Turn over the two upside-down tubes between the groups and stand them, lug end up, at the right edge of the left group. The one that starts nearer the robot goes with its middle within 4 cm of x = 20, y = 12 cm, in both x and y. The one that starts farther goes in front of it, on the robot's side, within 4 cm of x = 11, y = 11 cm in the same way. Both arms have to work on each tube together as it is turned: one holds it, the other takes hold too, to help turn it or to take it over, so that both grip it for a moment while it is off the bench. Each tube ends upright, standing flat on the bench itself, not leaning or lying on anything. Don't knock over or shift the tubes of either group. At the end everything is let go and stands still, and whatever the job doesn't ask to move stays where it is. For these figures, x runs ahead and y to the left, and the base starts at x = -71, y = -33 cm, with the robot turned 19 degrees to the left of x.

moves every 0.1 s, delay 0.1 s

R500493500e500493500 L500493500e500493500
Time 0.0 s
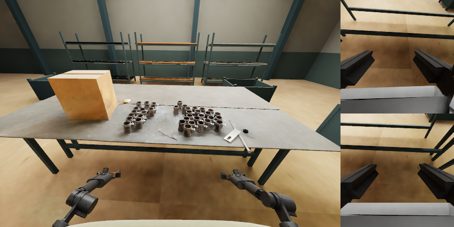C531 R604696376501565576600497501080e606641240 L400695377501565576600498500079e393642241 E500530

R500485500e499486500 L499488499e501486500
R500481500e499482499 L500484499e501482500
R500481500e500482500 L500483499e501482500
R500481500e500482500 L499484499e501482499
R500481500e500482500 L500484499e501482500
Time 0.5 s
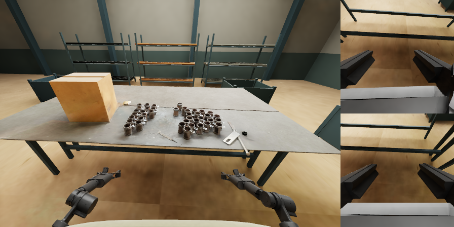C531 R604696376501566576600497500079e606642240 L400695377501565576600498500079e393642241 E500530

R500482500e499482499 L500483499e500482500
R500482500e499482499 L500483499e500482500
R500481500e500482499 L500483499e501482500
R500481500e500481499 L499483499e501482500
R500481500e499481499 L499483499e501481500
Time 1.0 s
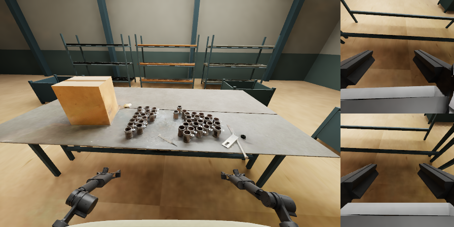C531 R604696376501565576600497500079e606642240 L400695377501565576600498500079e393642241 E500530

R500481499e499482499 L500484499e501482500
R500481499e500482499 L500484499e501482500
R500482500e500482500 L500483499e500482500
R500482500e500482500 L500483499e500482500
R500482500e500482500 L499483500e501482500
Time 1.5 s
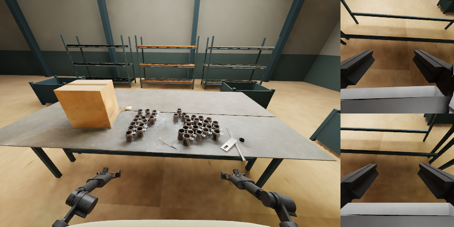C531 R604696376501565576600497500079e606642240 L400695377501565576600498500079e393642241 E500530

R500482500e499482500 L499484500e501482500
R500481500e499482500 L500483499e501482500
R500481500e500482499 L500483499e501482499
R500482500e500483499 L500485499e501483500
R500490499e499490499 L500491499e500490500
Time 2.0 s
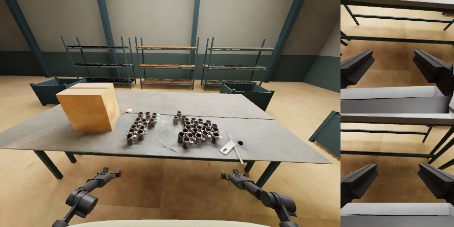C531 R604696376501565576600497500079e606643240 L400695377501565576600498500079e393643241 E500530

R500496499e499496499 L500498499e500496500
Re500499500 Le501499500
Re500499500 Le501499500
Re499499500 Le501499500
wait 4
R494492500499498500500 L507491500499501500500
R489483500498496500500 L515482499498502500500
R482472500498493499500 L526471498497504501500
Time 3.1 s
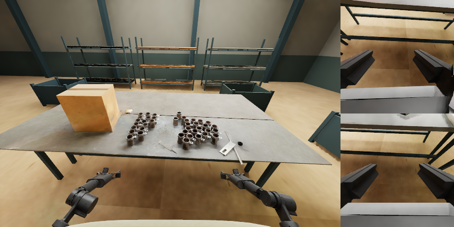C531 R602694376500566575600498502079e606642241 L401693376501566575600499500079e394642242 E500530

R477465500497491499500 L532463498496505501500
R474460501497490499500 L537457499496506501500
R471457501497490499500 L540455498496506501500
R469457502496489499500 L543455498495506501500
R467458503496488499500 L545456498495507501500
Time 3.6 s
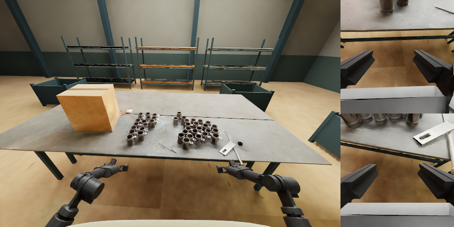C531 R589675376488571570598497519079e609640251 L420674375507572569599500490079e399641253 E500530

R465459504496488499500 L547458499495507501500e516487544
R463461504496488499500 L549461498495507501500e515483546
R462463506496487499500 L550464498495507502500
R460464507496487499500 L552466498495507502500
R458466508496487499500 L555468498495508501500e521473542
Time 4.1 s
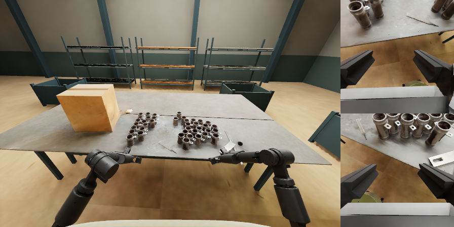C531 R571655378475576560591497541079e609633274 L445654374513579560597501477079e410633275 E500530

R456468508495487498500e490469547 L556471498495508501500e516470541
R459472508496487499500e489469542 L551476498496507502500
R463475508497488499500 L548478498496506501500
R471483506497492499500 L536483498497505501500e510475524
R478486505498494500500 L527487498498504500500e499478523
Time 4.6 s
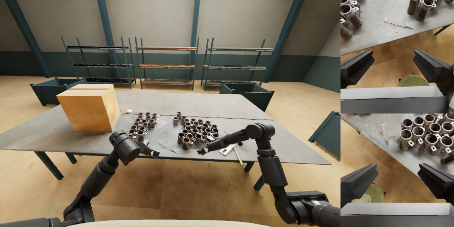C531 R550642381465581547580499561079e602620294 L472642372519584551594500465079e422620291 E500530

R489493503499497500500 L512494500
R496497501 L503497500
L500499500
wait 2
B504498502
B509497504
B514495504
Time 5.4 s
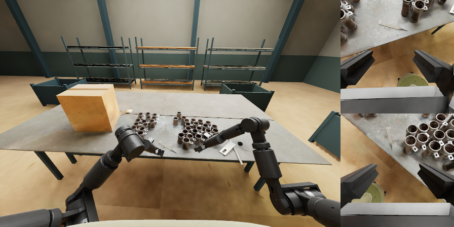C531 R546639382464582545577500564079e599616298 L477639372520584550593500463079e422615297 E500530

B517493505
B518493506
B518493506
B518493506
B518493506
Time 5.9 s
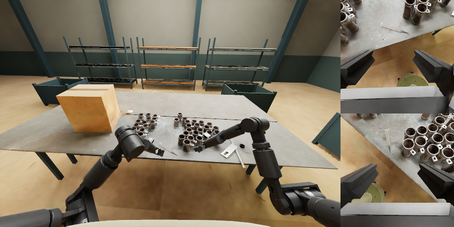C531 R546639382464582545577500564079e599616298 L477639372520584550593500463079e422615297 E500530

B518493506
B518492506
B518492507
B517492507
B517493507
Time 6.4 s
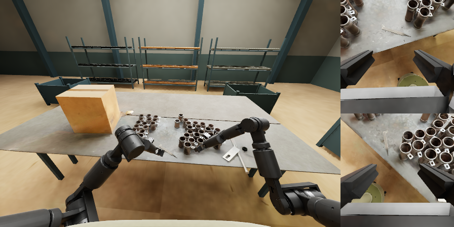C531 R546639382464582545577500564079e599616298 L477639372520584550593500463079e422615297 E500530

B517493506
B518493506
B518493506
B518493506
B518493506
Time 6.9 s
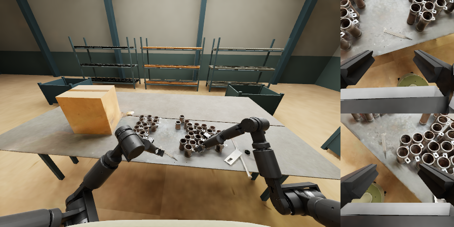C531 R546639382464582545577500564079e599616298 L477639372520584550593500463079e422615296 E500530

B518493507
B518493507
B518492507
B518492506
B518492506
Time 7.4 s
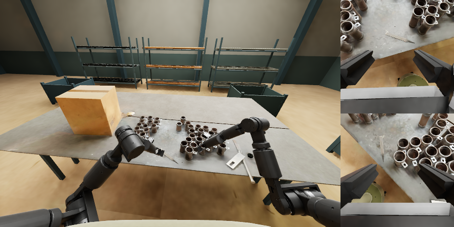C531 R546639382464582545577500564079e599616298 L477639372520584550593500463079e422615297 E500530

B518493506
B518493506
B518493506
B518493506
B518493506
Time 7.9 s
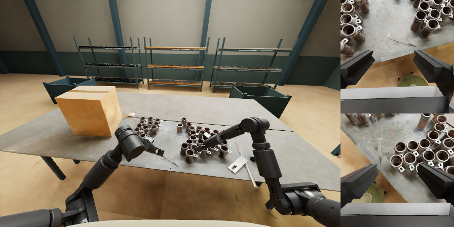C531 R546639382464582545577500564079e599616298 L477639372520584550593500463079e422615296 E500530

B518493507
B518493507
B518492506
B517492506
B517492506
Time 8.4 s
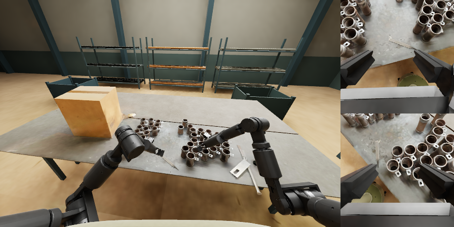C531 R546639382464582545577500564079e599616298 L477639372520584550593500463079e422615296 E500530

B517493506
B518493506
B518493506
B518493507
B518493507
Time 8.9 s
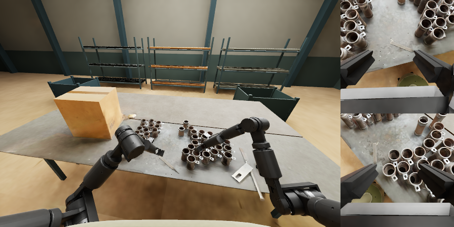C531 R546639382464582545577500564079e599616298 L477639372520584550593500463079e422615296 E500530

B518493507
B518492506
B518492506
B518492506
B518493506
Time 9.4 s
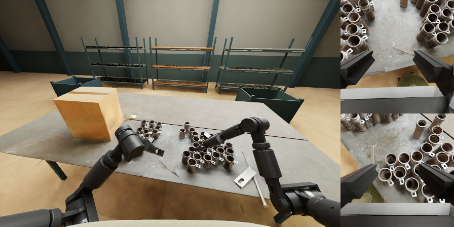C531 R546639382464582544577500564079e599616298 L477639372520584550593500463079e422615296 E500530

B518493507
B518493507
B518493506
B517492506
B517492506
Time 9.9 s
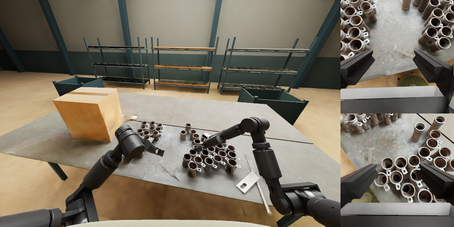C531 R546639382464582544577500564079e599616298 L477639372520584550593500463079e422615296 E500530

B517492506
B518493506
B518493506
B518493507
B518493507
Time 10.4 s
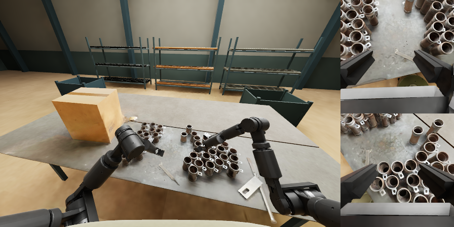C531 R546639382464582544577500564079e599616298 L477639372520584550593500463079e422615296 E500530

B518493507
B518493506
B518492506
B518492506
B518492506
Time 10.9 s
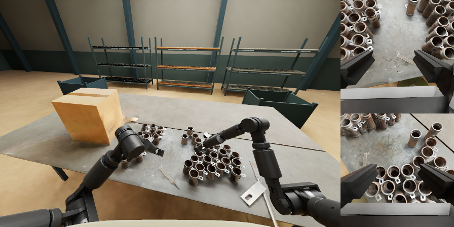C531 R546639382464582544577500564079e599616298 L477639372520584550593500463079e422615297 E500530

B518493506
B518493506
B517493506
B517492507
B517492507
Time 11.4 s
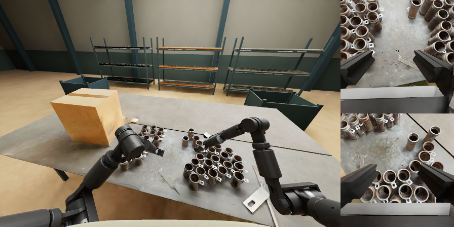C531 R546639382464582544577500564079e599616298 L477639372520584550593500463079e422615297 E500530

B518492506
B518493506
B518493506
B518493506
B518493507
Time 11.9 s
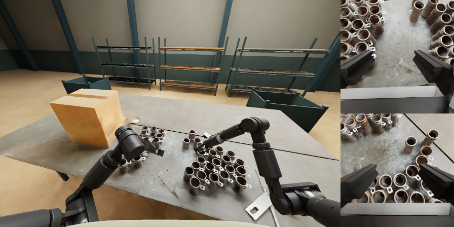C531 R546639382464582544577500564079e599616298 L477639372520584550593500463079e422615297 E500530

B518492507
B518492506
B518492506
B517493506
B517493506
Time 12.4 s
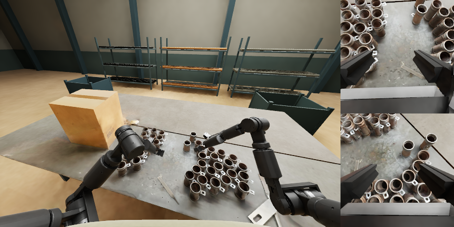C531 R546639382464582544577500564079e599616298 L477639372520584550593500463079e422615296 E500530

B517493506
B518493507
B518492507
B518492506
B518492506
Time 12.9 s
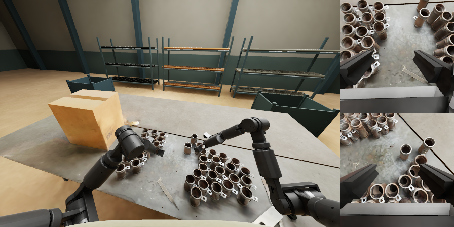C531 R546639382464582544577500564079e599616298 L477639372520584550593500463079e422615297 E500530

B518492506
B518493506
B518493506
B518493507
B517493507
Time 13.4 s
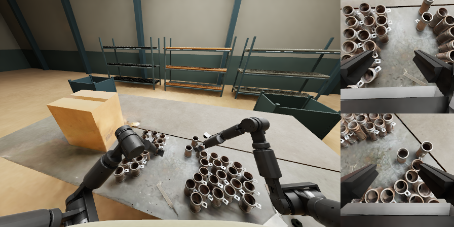C531 R546639382464582544577500564079e599616298 L477639372520584550593500463079e422615296 E500530

B517492506
B517492506
B518492506
B518492506
B518493506
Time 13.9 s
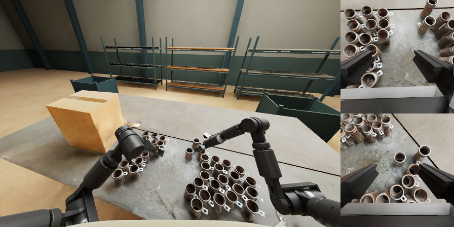C531 R546639382464582544577500564079e599616297 L477639372520584550593500463079e422615296 E500530

B513495505
B508496503
hold
hold
hold
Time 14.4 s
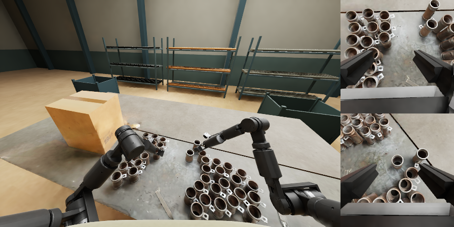C531 R546639382464582544577500564079e599616298 L477639372520584550593500463079e422615296 E500530

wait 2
R496509505498504499500
R491519509496508498500
R484529513495512497500
R480535517494514496500
R482530514495512496500
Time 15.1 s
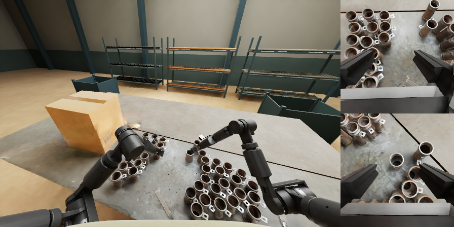C531 R542649386473586543585501552079e592615298 L477639372520584550593500463079e422615296 E500530

R487522511497509497500
R493511506499504499500
R498502502
hold
hold
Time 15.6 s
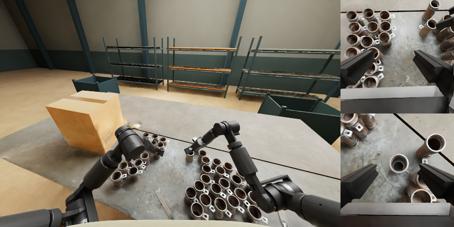C531 R537657390480589542590500543079e583613299 L477639372520584550593500463079e422615296 E500530

hold
R498510505
R497519510500501500500
R496525513
R494527514
R495523511
R496517508
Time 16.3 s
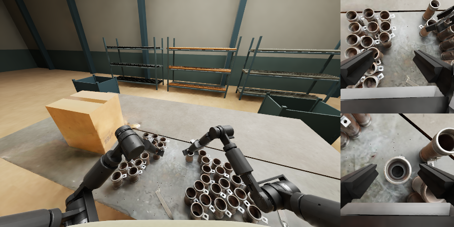C531 R535668396481589542591500542079e582612299 L477639372520584550593500463079e422615296 E500530

R498507504500500500460
R499501501500500500460
R500500500500500500460
R500500500500500500460
R500499500500500500460
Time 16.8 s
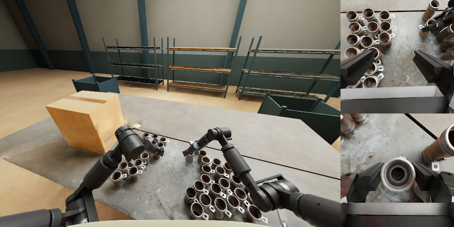C531 R535672397480589542591500542056e581612299 L477639372520584550593500463079e422615296 E500530

R500499500500500500460
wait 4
R500490500 L501496500498498496500
R500480500 L502492499497496492500
R500467501 L504488498495494487500e488497505
R500457501 L505485497494492483500e483498506
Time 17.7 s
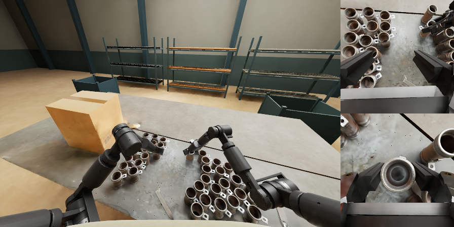C531 R535666397481589542591500542056e581610300 L477638371525584547594491467079e422616296 E500530

R495450498499500506490 L503483498493491480500
R491448495498500513490 L505483497492491479500
R486458492497500520490 L505485497492490479500e488507496
R484469489496500525490 L506484497492490478500e483508495
R483476487495500527490 L504486497493491479500
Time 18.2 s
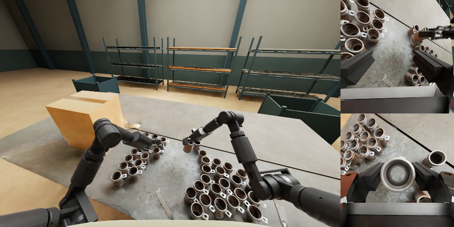C531 R528641394457582538587527542056e582607303 L480628370550575543586449490079e416618295 E500530

R483479486495500527490 L506486496493490478500
R483480487495500527490 L506487496492490478500e489515485
R484480487495500527490 L506487496492490478500e484514486
R484479487495500527490 L505488496493491479500
R483479487495500527490 L506489496492491479500
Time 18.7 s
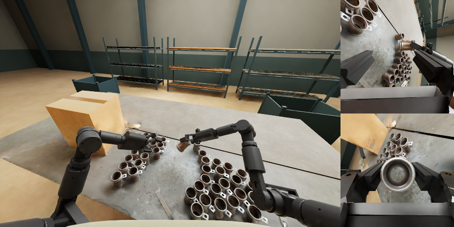C531 R521632387425558532566565538056e583614298 L483622368567559544562422511079e414624287 E500530

R483479486495501527490 L506489496492490478500e546495456
R484477487495501527490 L506487496492489478500
R483477487495500528490 L512486494489491476500e519488457
R490486493496500516490e501485487 L506491495496494487500
R491485492496500516490e501483489 L503493495496492488500
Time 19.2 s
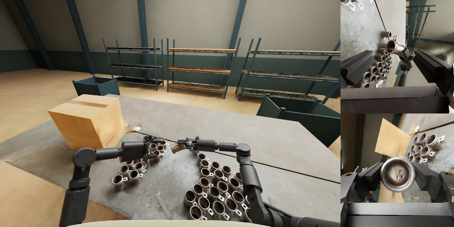C531 R512632381406521529530590531056e578623288 L486626367579538549525408530079e428633267 E500530

R489480490497500521490 L504491496494491483500
R489481490495501523490 L504491496493492482500e493498467
R490485492496500517490 L503494497495494487500e493501477
R493488494498500513490 L502496497496495491500
R497492497499500507490 L501498498498497495500
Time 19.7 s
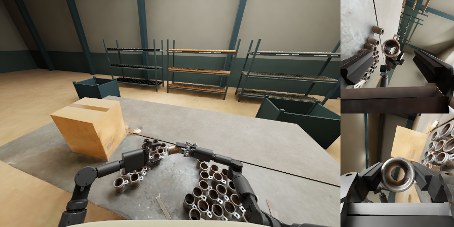C531 R507633377405492529500597526056e576625285 L488630365579522557497408540079e426638252 E500530

R499496500e502504497 Le498503499
Re502506497 Le496504503
Re500505497
Re498504498
Re498504498
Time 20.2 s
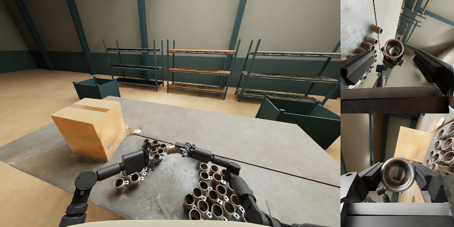C531 R506632376405488529495597525056e576625285 L488630365579520558493409541079e426638249 E500530

Re498504498
Re498504498
Re498504498
Re498504498
L508503507
L515506514500501499500
L521506518e487501517
L524505520e485501519
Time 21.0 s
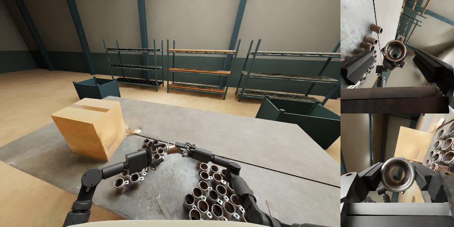C531 R506631376405488529495597525056e576625285 L493632369580520557493409541079e426638252 E500530

L520506515
L516503512
L508501506500500500460e492501508
L502500502500500500460e489502505
L499501500500500501460
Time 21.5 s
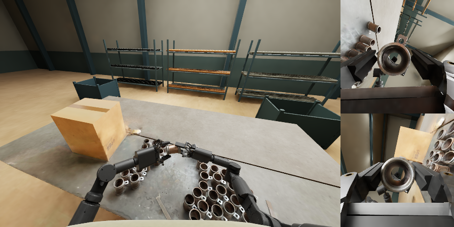C531 R506631376405488529495597525056e576625285 L501634374580520557493409542063e423637258 E500530

L500500500500500500460
L500500501500500500460
L500500500500500500460
hold
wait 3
R500500500500500500523
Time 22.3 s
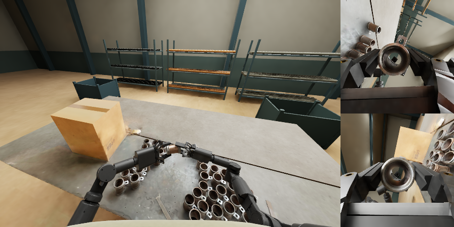C531 R507631376405488529495597525056e576625285 L501634375580520557493409542056e422638258 E500530

R500500499500500500523
R500501500500500500522
R500501500500500500509
hold
hold
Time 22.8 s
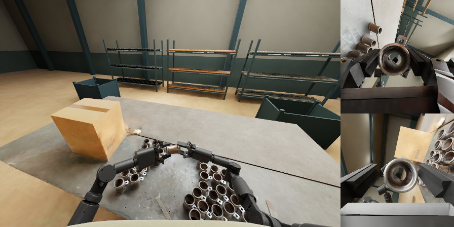C531 R506631376405488529495597525077e577625285 L500635374580521557494409542056e421638258 E500530

hold
R511501497
R522503493
R537508493500501496500 Le481503504
R547511494501502492500 Le475504506
R542516505503503482500 L497505501502502506490
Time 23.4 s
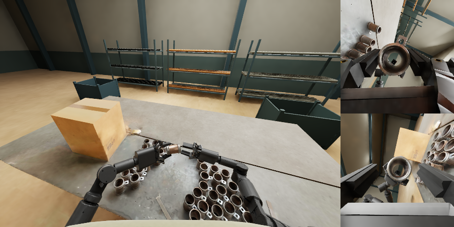C531 R518632374405491529499597526077e581627283 L500635374580520557493410542056e418638260 E500530

R533520515504504474500 L496507501502504510490
R527519520505504472500 L495510501503506516490e465495530
R523520521504504472500 L493514501505508520490e459491537
R522519523504504472500 L490516502506509524490
R522518523505504472500 L489517503505509526490
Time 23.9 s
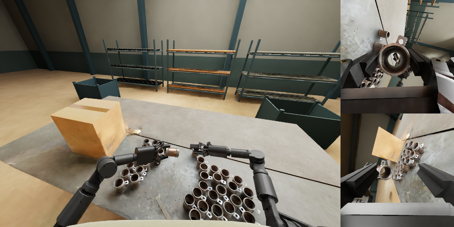C531 R533643382412532536543585530077e591628284 L498640375578538550522409535056e407635271 E500530

R523518523505504472500 L489518503506510526490
R523518522504504472500 L488518504506510526490e481477538
R523517522504504472500 L487519504506509526490e485475537
R523517523505504472500 L486518505506509526490
R523518523505504472500 L486519504506509526490
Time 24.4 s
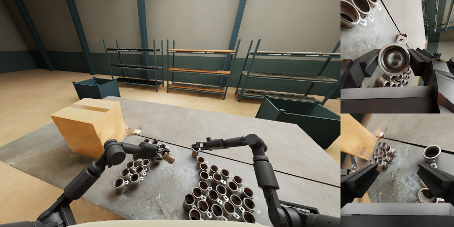C531 R545653394442567546581550530077e595623290 L493649375561567542567428518056e402624290 E500530

R523518523504504472500 L486519505507508526490
R520524528504504474500 L485521505507508526490
R517531532504503475500 L485521506506509526490
R508532529503502483500 L485524506506508526490
R500530525502501492500 L485525507507508526490
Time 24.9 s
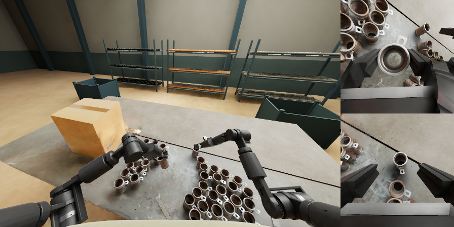C531 R556667408481582554596505526077e591617296 L487659376532586541594467497056e407613302 E500530

R498524518501500497500 L485534507507508524490e522497499
R497517513 L485541507506507522490e524506491
R498507507 L490548504504503512490
R499501502 L494549504502500503490
L494538504
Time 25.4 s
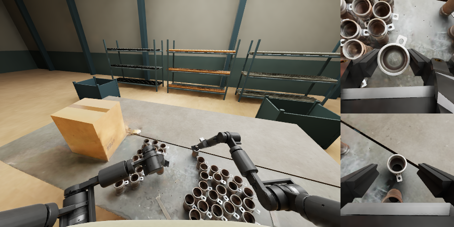C531 R556676415486582555597500526077e587613300 L484678377508589545598500482056e419613300 E500530

L493526504e503514486
L494517505e504513486
L494513504
L495508504
L494504505
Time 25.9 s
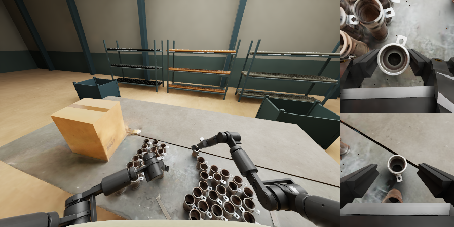C531 R556676415486582555597500526077e587613300 L483687377508589544598500482056e421617295 E500530

L494503505
L494503505
L494503505
L494503505
L495502503
L497501502
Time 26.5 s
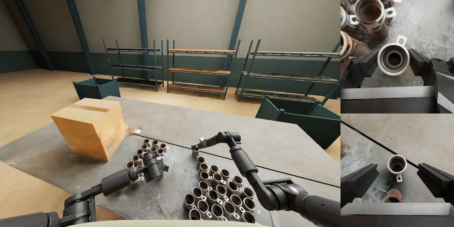C531 R556676415486582555597500526077e587613300 L482688377507589545599500483056e420617296 E500530

hold
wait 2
L500502500
L500504500
L500504500
L500504500
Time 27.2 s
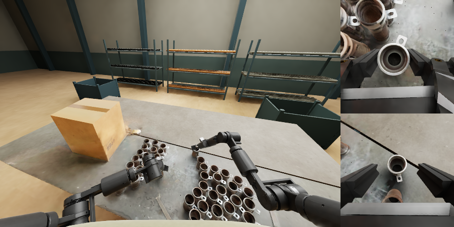C531 R556676415486582555597500526077e587613300 L482688378508588546599500483056e420618296 E500530

L500503500
L500503500e504504494
L500500500
L500500500
hold
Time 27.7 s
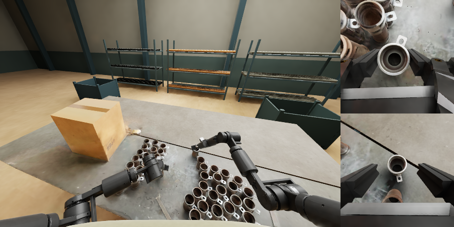C531 R556676415486582555597500526077e587613300 L483688379508588547599500483056e421618295 E500530

L500500499
hold
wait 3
R498509505 L500500500500500500514
R495518510 L500500500500500500513
R494522514 L500500500500500500512
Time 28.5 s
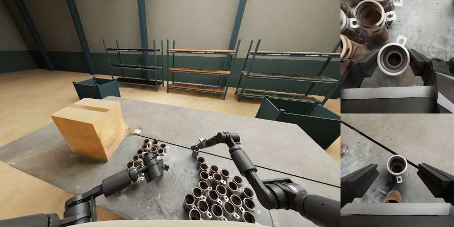C531 R555679416486582555597500526077e586611301 L483688379508588547599500483059e421618295 E500530

R494524516 L500500500500500500506
R495518515 L500491500
R496512512 L500483501
R498505507500500501460 L500474500
R499499502500500501460 L500468500
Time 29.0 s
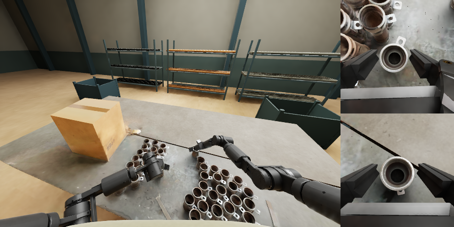C531 R553689423486582555597500526073e582599309 L483684378508588546599500483066e421617295 E500530

R500499500500501500460 L500472501
R500500500500500500460 L500479500
R500500501500500500460 L500489500
R500500501500500500460 L500497500
hold
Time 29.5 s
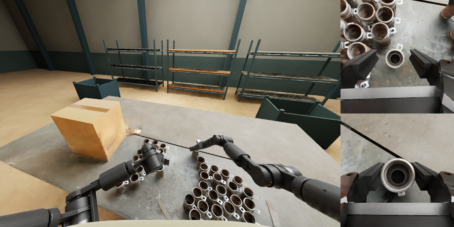C531 R553688423485582555597500525056e582597310 L482674379508588546599500483066e421615298 E500530

hold
hold
R500490500 L501496500500499496500
R500481500 L501492501499498493500
R500470500 L500487501498496488500
R500460500 L501484500497495484500
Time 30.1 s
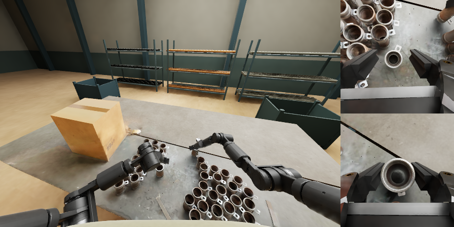C531 R551683422485583554596500526056e582599308 L483670379513588546599493485066e419616297 E500530

R495455496498502505490 L501483500497495482505e474506500
R489453493496504510490 L502482500496494481505e472505500
R482465487493507516490 L500483501496494481506
R477478484492509521490 L502483501497494481500
R475486482491509523490 L502485500496494481505
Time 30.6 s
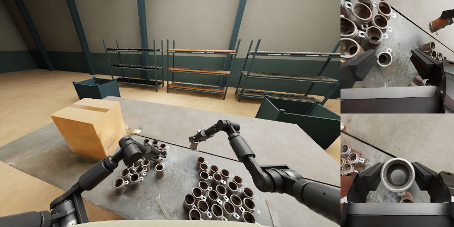C531 R546662419474583550596519518056e584601307 L484661379538582543591459496070e408620295 E500530

R476490482490509523490 L502485500496494480500e481511489
R476490483491510523490 L502485500496494480500e481511487
R476489483491510523490 L501486501497494481500
R474489482491509523490 L502487501497494481500
R475490482491509523490 L501488500496494480500
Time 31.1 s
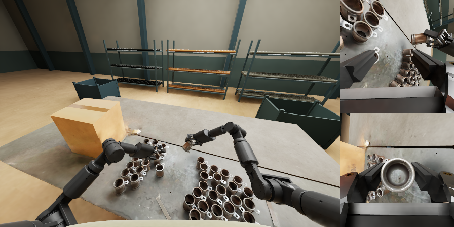C531 R534657409449574543581559494056e582608303 L485653380560567544571430509072e400626287 E500530

R475490482490509523490 L501487500496494480500
R475489482490509523490 L502488501496494481500
R474489482491510523490 L502488501496494481500
R474489482491510523490 L502488501496494480500
R475489482491509523490 L502489501496494480505
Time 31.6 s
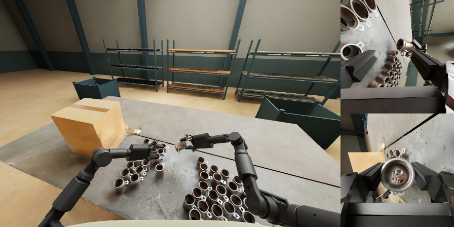C531 R521651400429556543547583470056e576616294 L486646380576545547540411521072e399633277 E500530

R475489483491509523490e489518474 L501489501496494480505
R477490484491509521490e492518474 L501490500497494482500
R479491485492508519490 L502492500497495484500
R484494489494506515490 L502495500497496487500e496504489
R488495493496504511490e499509485 L501496501498497490500e493503493
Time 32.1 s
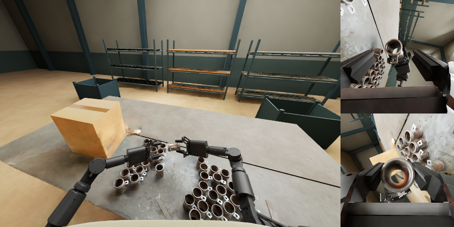C531 R509646391419534548509587452056e569624282 L487640380582522553507404528075e401637267 E500530

R495497497498502506490e506508492 L500498500499499496500
hold
hold
hold
hold
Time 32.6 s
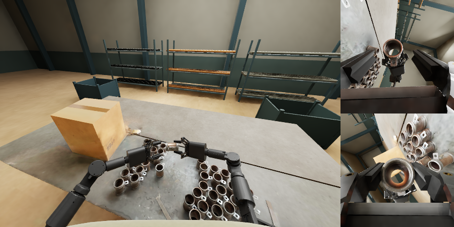C531 R507645390418529549501586450056e568626278 L487640381582517554500405530075e400637267 E500530

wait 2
L507504507
L514507514500499499500
L521505518
L525505519
L521503516e504491520
L516502511e499493516
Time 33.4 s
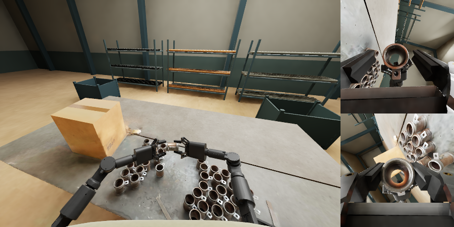C531 R507645390418529549501586450056e568626278 L496644388582517555500405530075e405635272 E500530

L508500506500500500460
L503500502499500500460
L500500500500500500460
L500500500500500500460
L500500500500500500460
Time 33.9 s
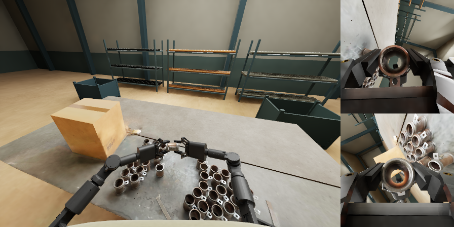C531 R507645390418529549501586450056e568626278 L499644390582517555500405531054e405633276 E500530

L500500500500500500460
hold
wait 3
R500500500500500500524
R499500500500500500524
R500500500500500500523
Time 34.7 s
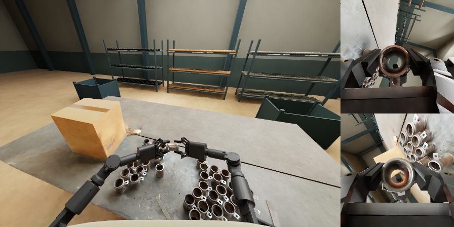C531 R507644390418529549500586450062e568626278 L499644390582518555500405531054e405633276 E500530

R500500500500500499510
hold
hold
hold
R510497494
R519493488
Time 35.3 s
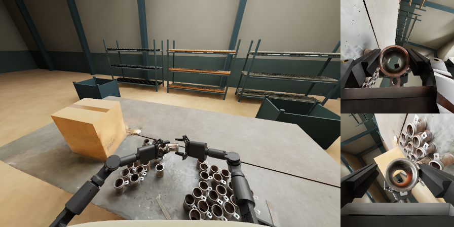C531 R507643390418529549500586450078e569627278 L499645390582518555500405531054e404633276 E500530

R528490481
R536489478e530518485 Le491499503
R532492481e531516487 L497502496501501505490e487499503
R524495485 L493505493503502511490
R512498492 L490508488504503517490
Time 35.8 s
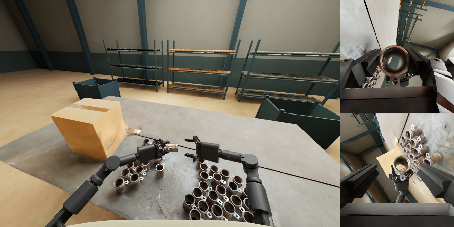C531 R523638382418529550500587450078e578632273 L498645389581522554505405530054e402633276 E500530

R504499498 L488511484504504521490
L486512482505505524490
L484513481505506526490
Re506502498 L484512481506506526490
Re507502498 L484512481506506526490
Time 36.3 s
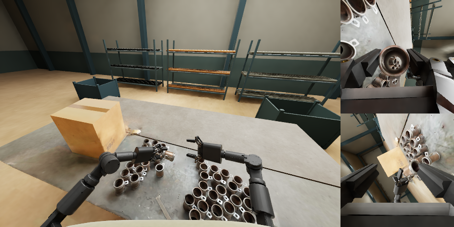C531 R524637380418529549500587450078e580633272 L491651380571550550546414521054e399633278 E500530

L484513481505505526490
L484511481506505526490
L484511481506506526490
L484512481505506526490
L484513481505505526490
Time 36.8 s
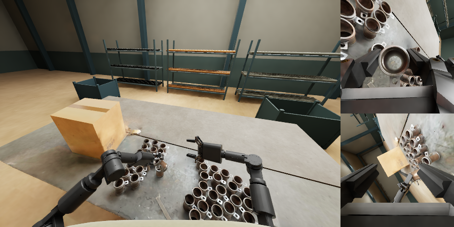C531 R524637380418529549500587450078e581634272 L481658370546574550583444507053e399630283 E500530

L485512481506505526490
L484515481506506526490
L484518482506506526490e523506492
L486529484505505523490e523513479
L491539485504504518490
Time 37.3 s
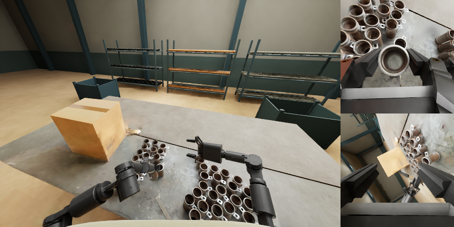C531 R524637380418529549500587450078e582634272 L472666361513582556599488495053e406629285 E500530

Re505502498 L495544491502503510490
Re505502498 L499545497e503516471
L500533500e508515469
L502522498
L502513499
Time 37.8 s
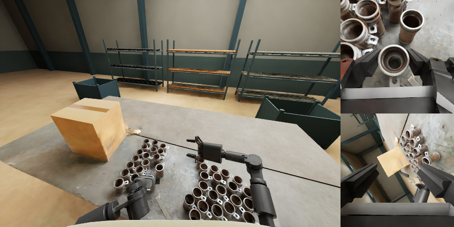C531 R524636380418529549500587450078e583634272 L470686357504582557600501492053e410635273 E500530

L502510499e506505487
L502505500e507504489
L502502499
L501501499
L501501499
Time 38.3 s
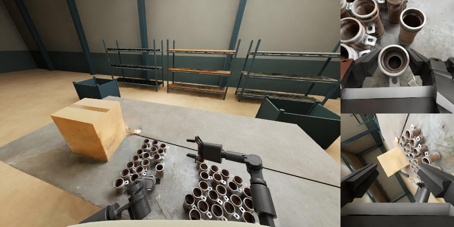C531 R524636380418529549500587450078e583634272 L470687359504581558600501492053e412637269 E500530

L502501499
L501501499
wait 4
L501501499500500500515
L501501499500500500515
L501501500500500500514
L500500500500500500507
hold
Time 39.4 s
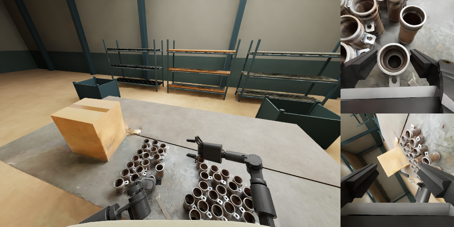C531 R524636380418529549500587450078e583634272 L470688358504582557600501492066e412637269 E500530

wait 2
L500491500
L500483500
L500474500
L500468500e513497502
L501472501e513498501
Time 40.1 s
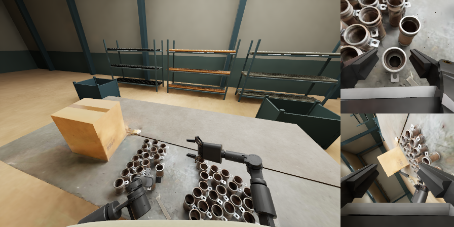C531 R524636380418529549500587450078e583634272 L470680358504582557600501491066e413636271 E500530

L500479500
L500489500
L500497500
hold
hold
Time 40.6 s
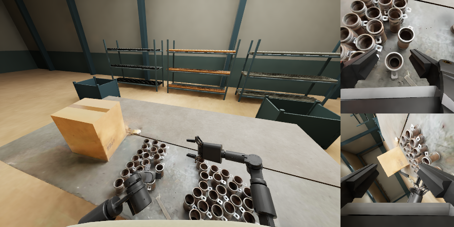C531 R524636380418529549500587450078e583634272 L471673358504582557600500492066e417635272 E500530

hold
hold
hold
hold
hold
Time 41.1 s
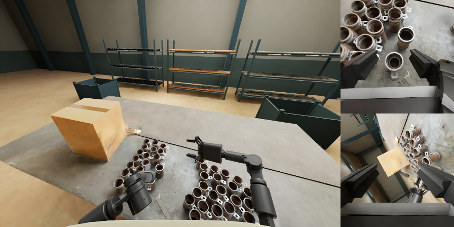C531 R524636380418529549500587450078e583634272 L471673358504582557600500492066e417635272 E500530

hold
hold
hold
hold
hold
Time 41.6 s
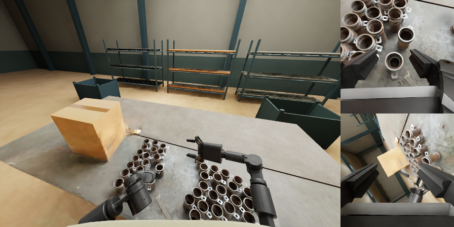C531 R524636380418529549500587450078e583634272 L471673358504582557600501492066e417635272 E500530

done
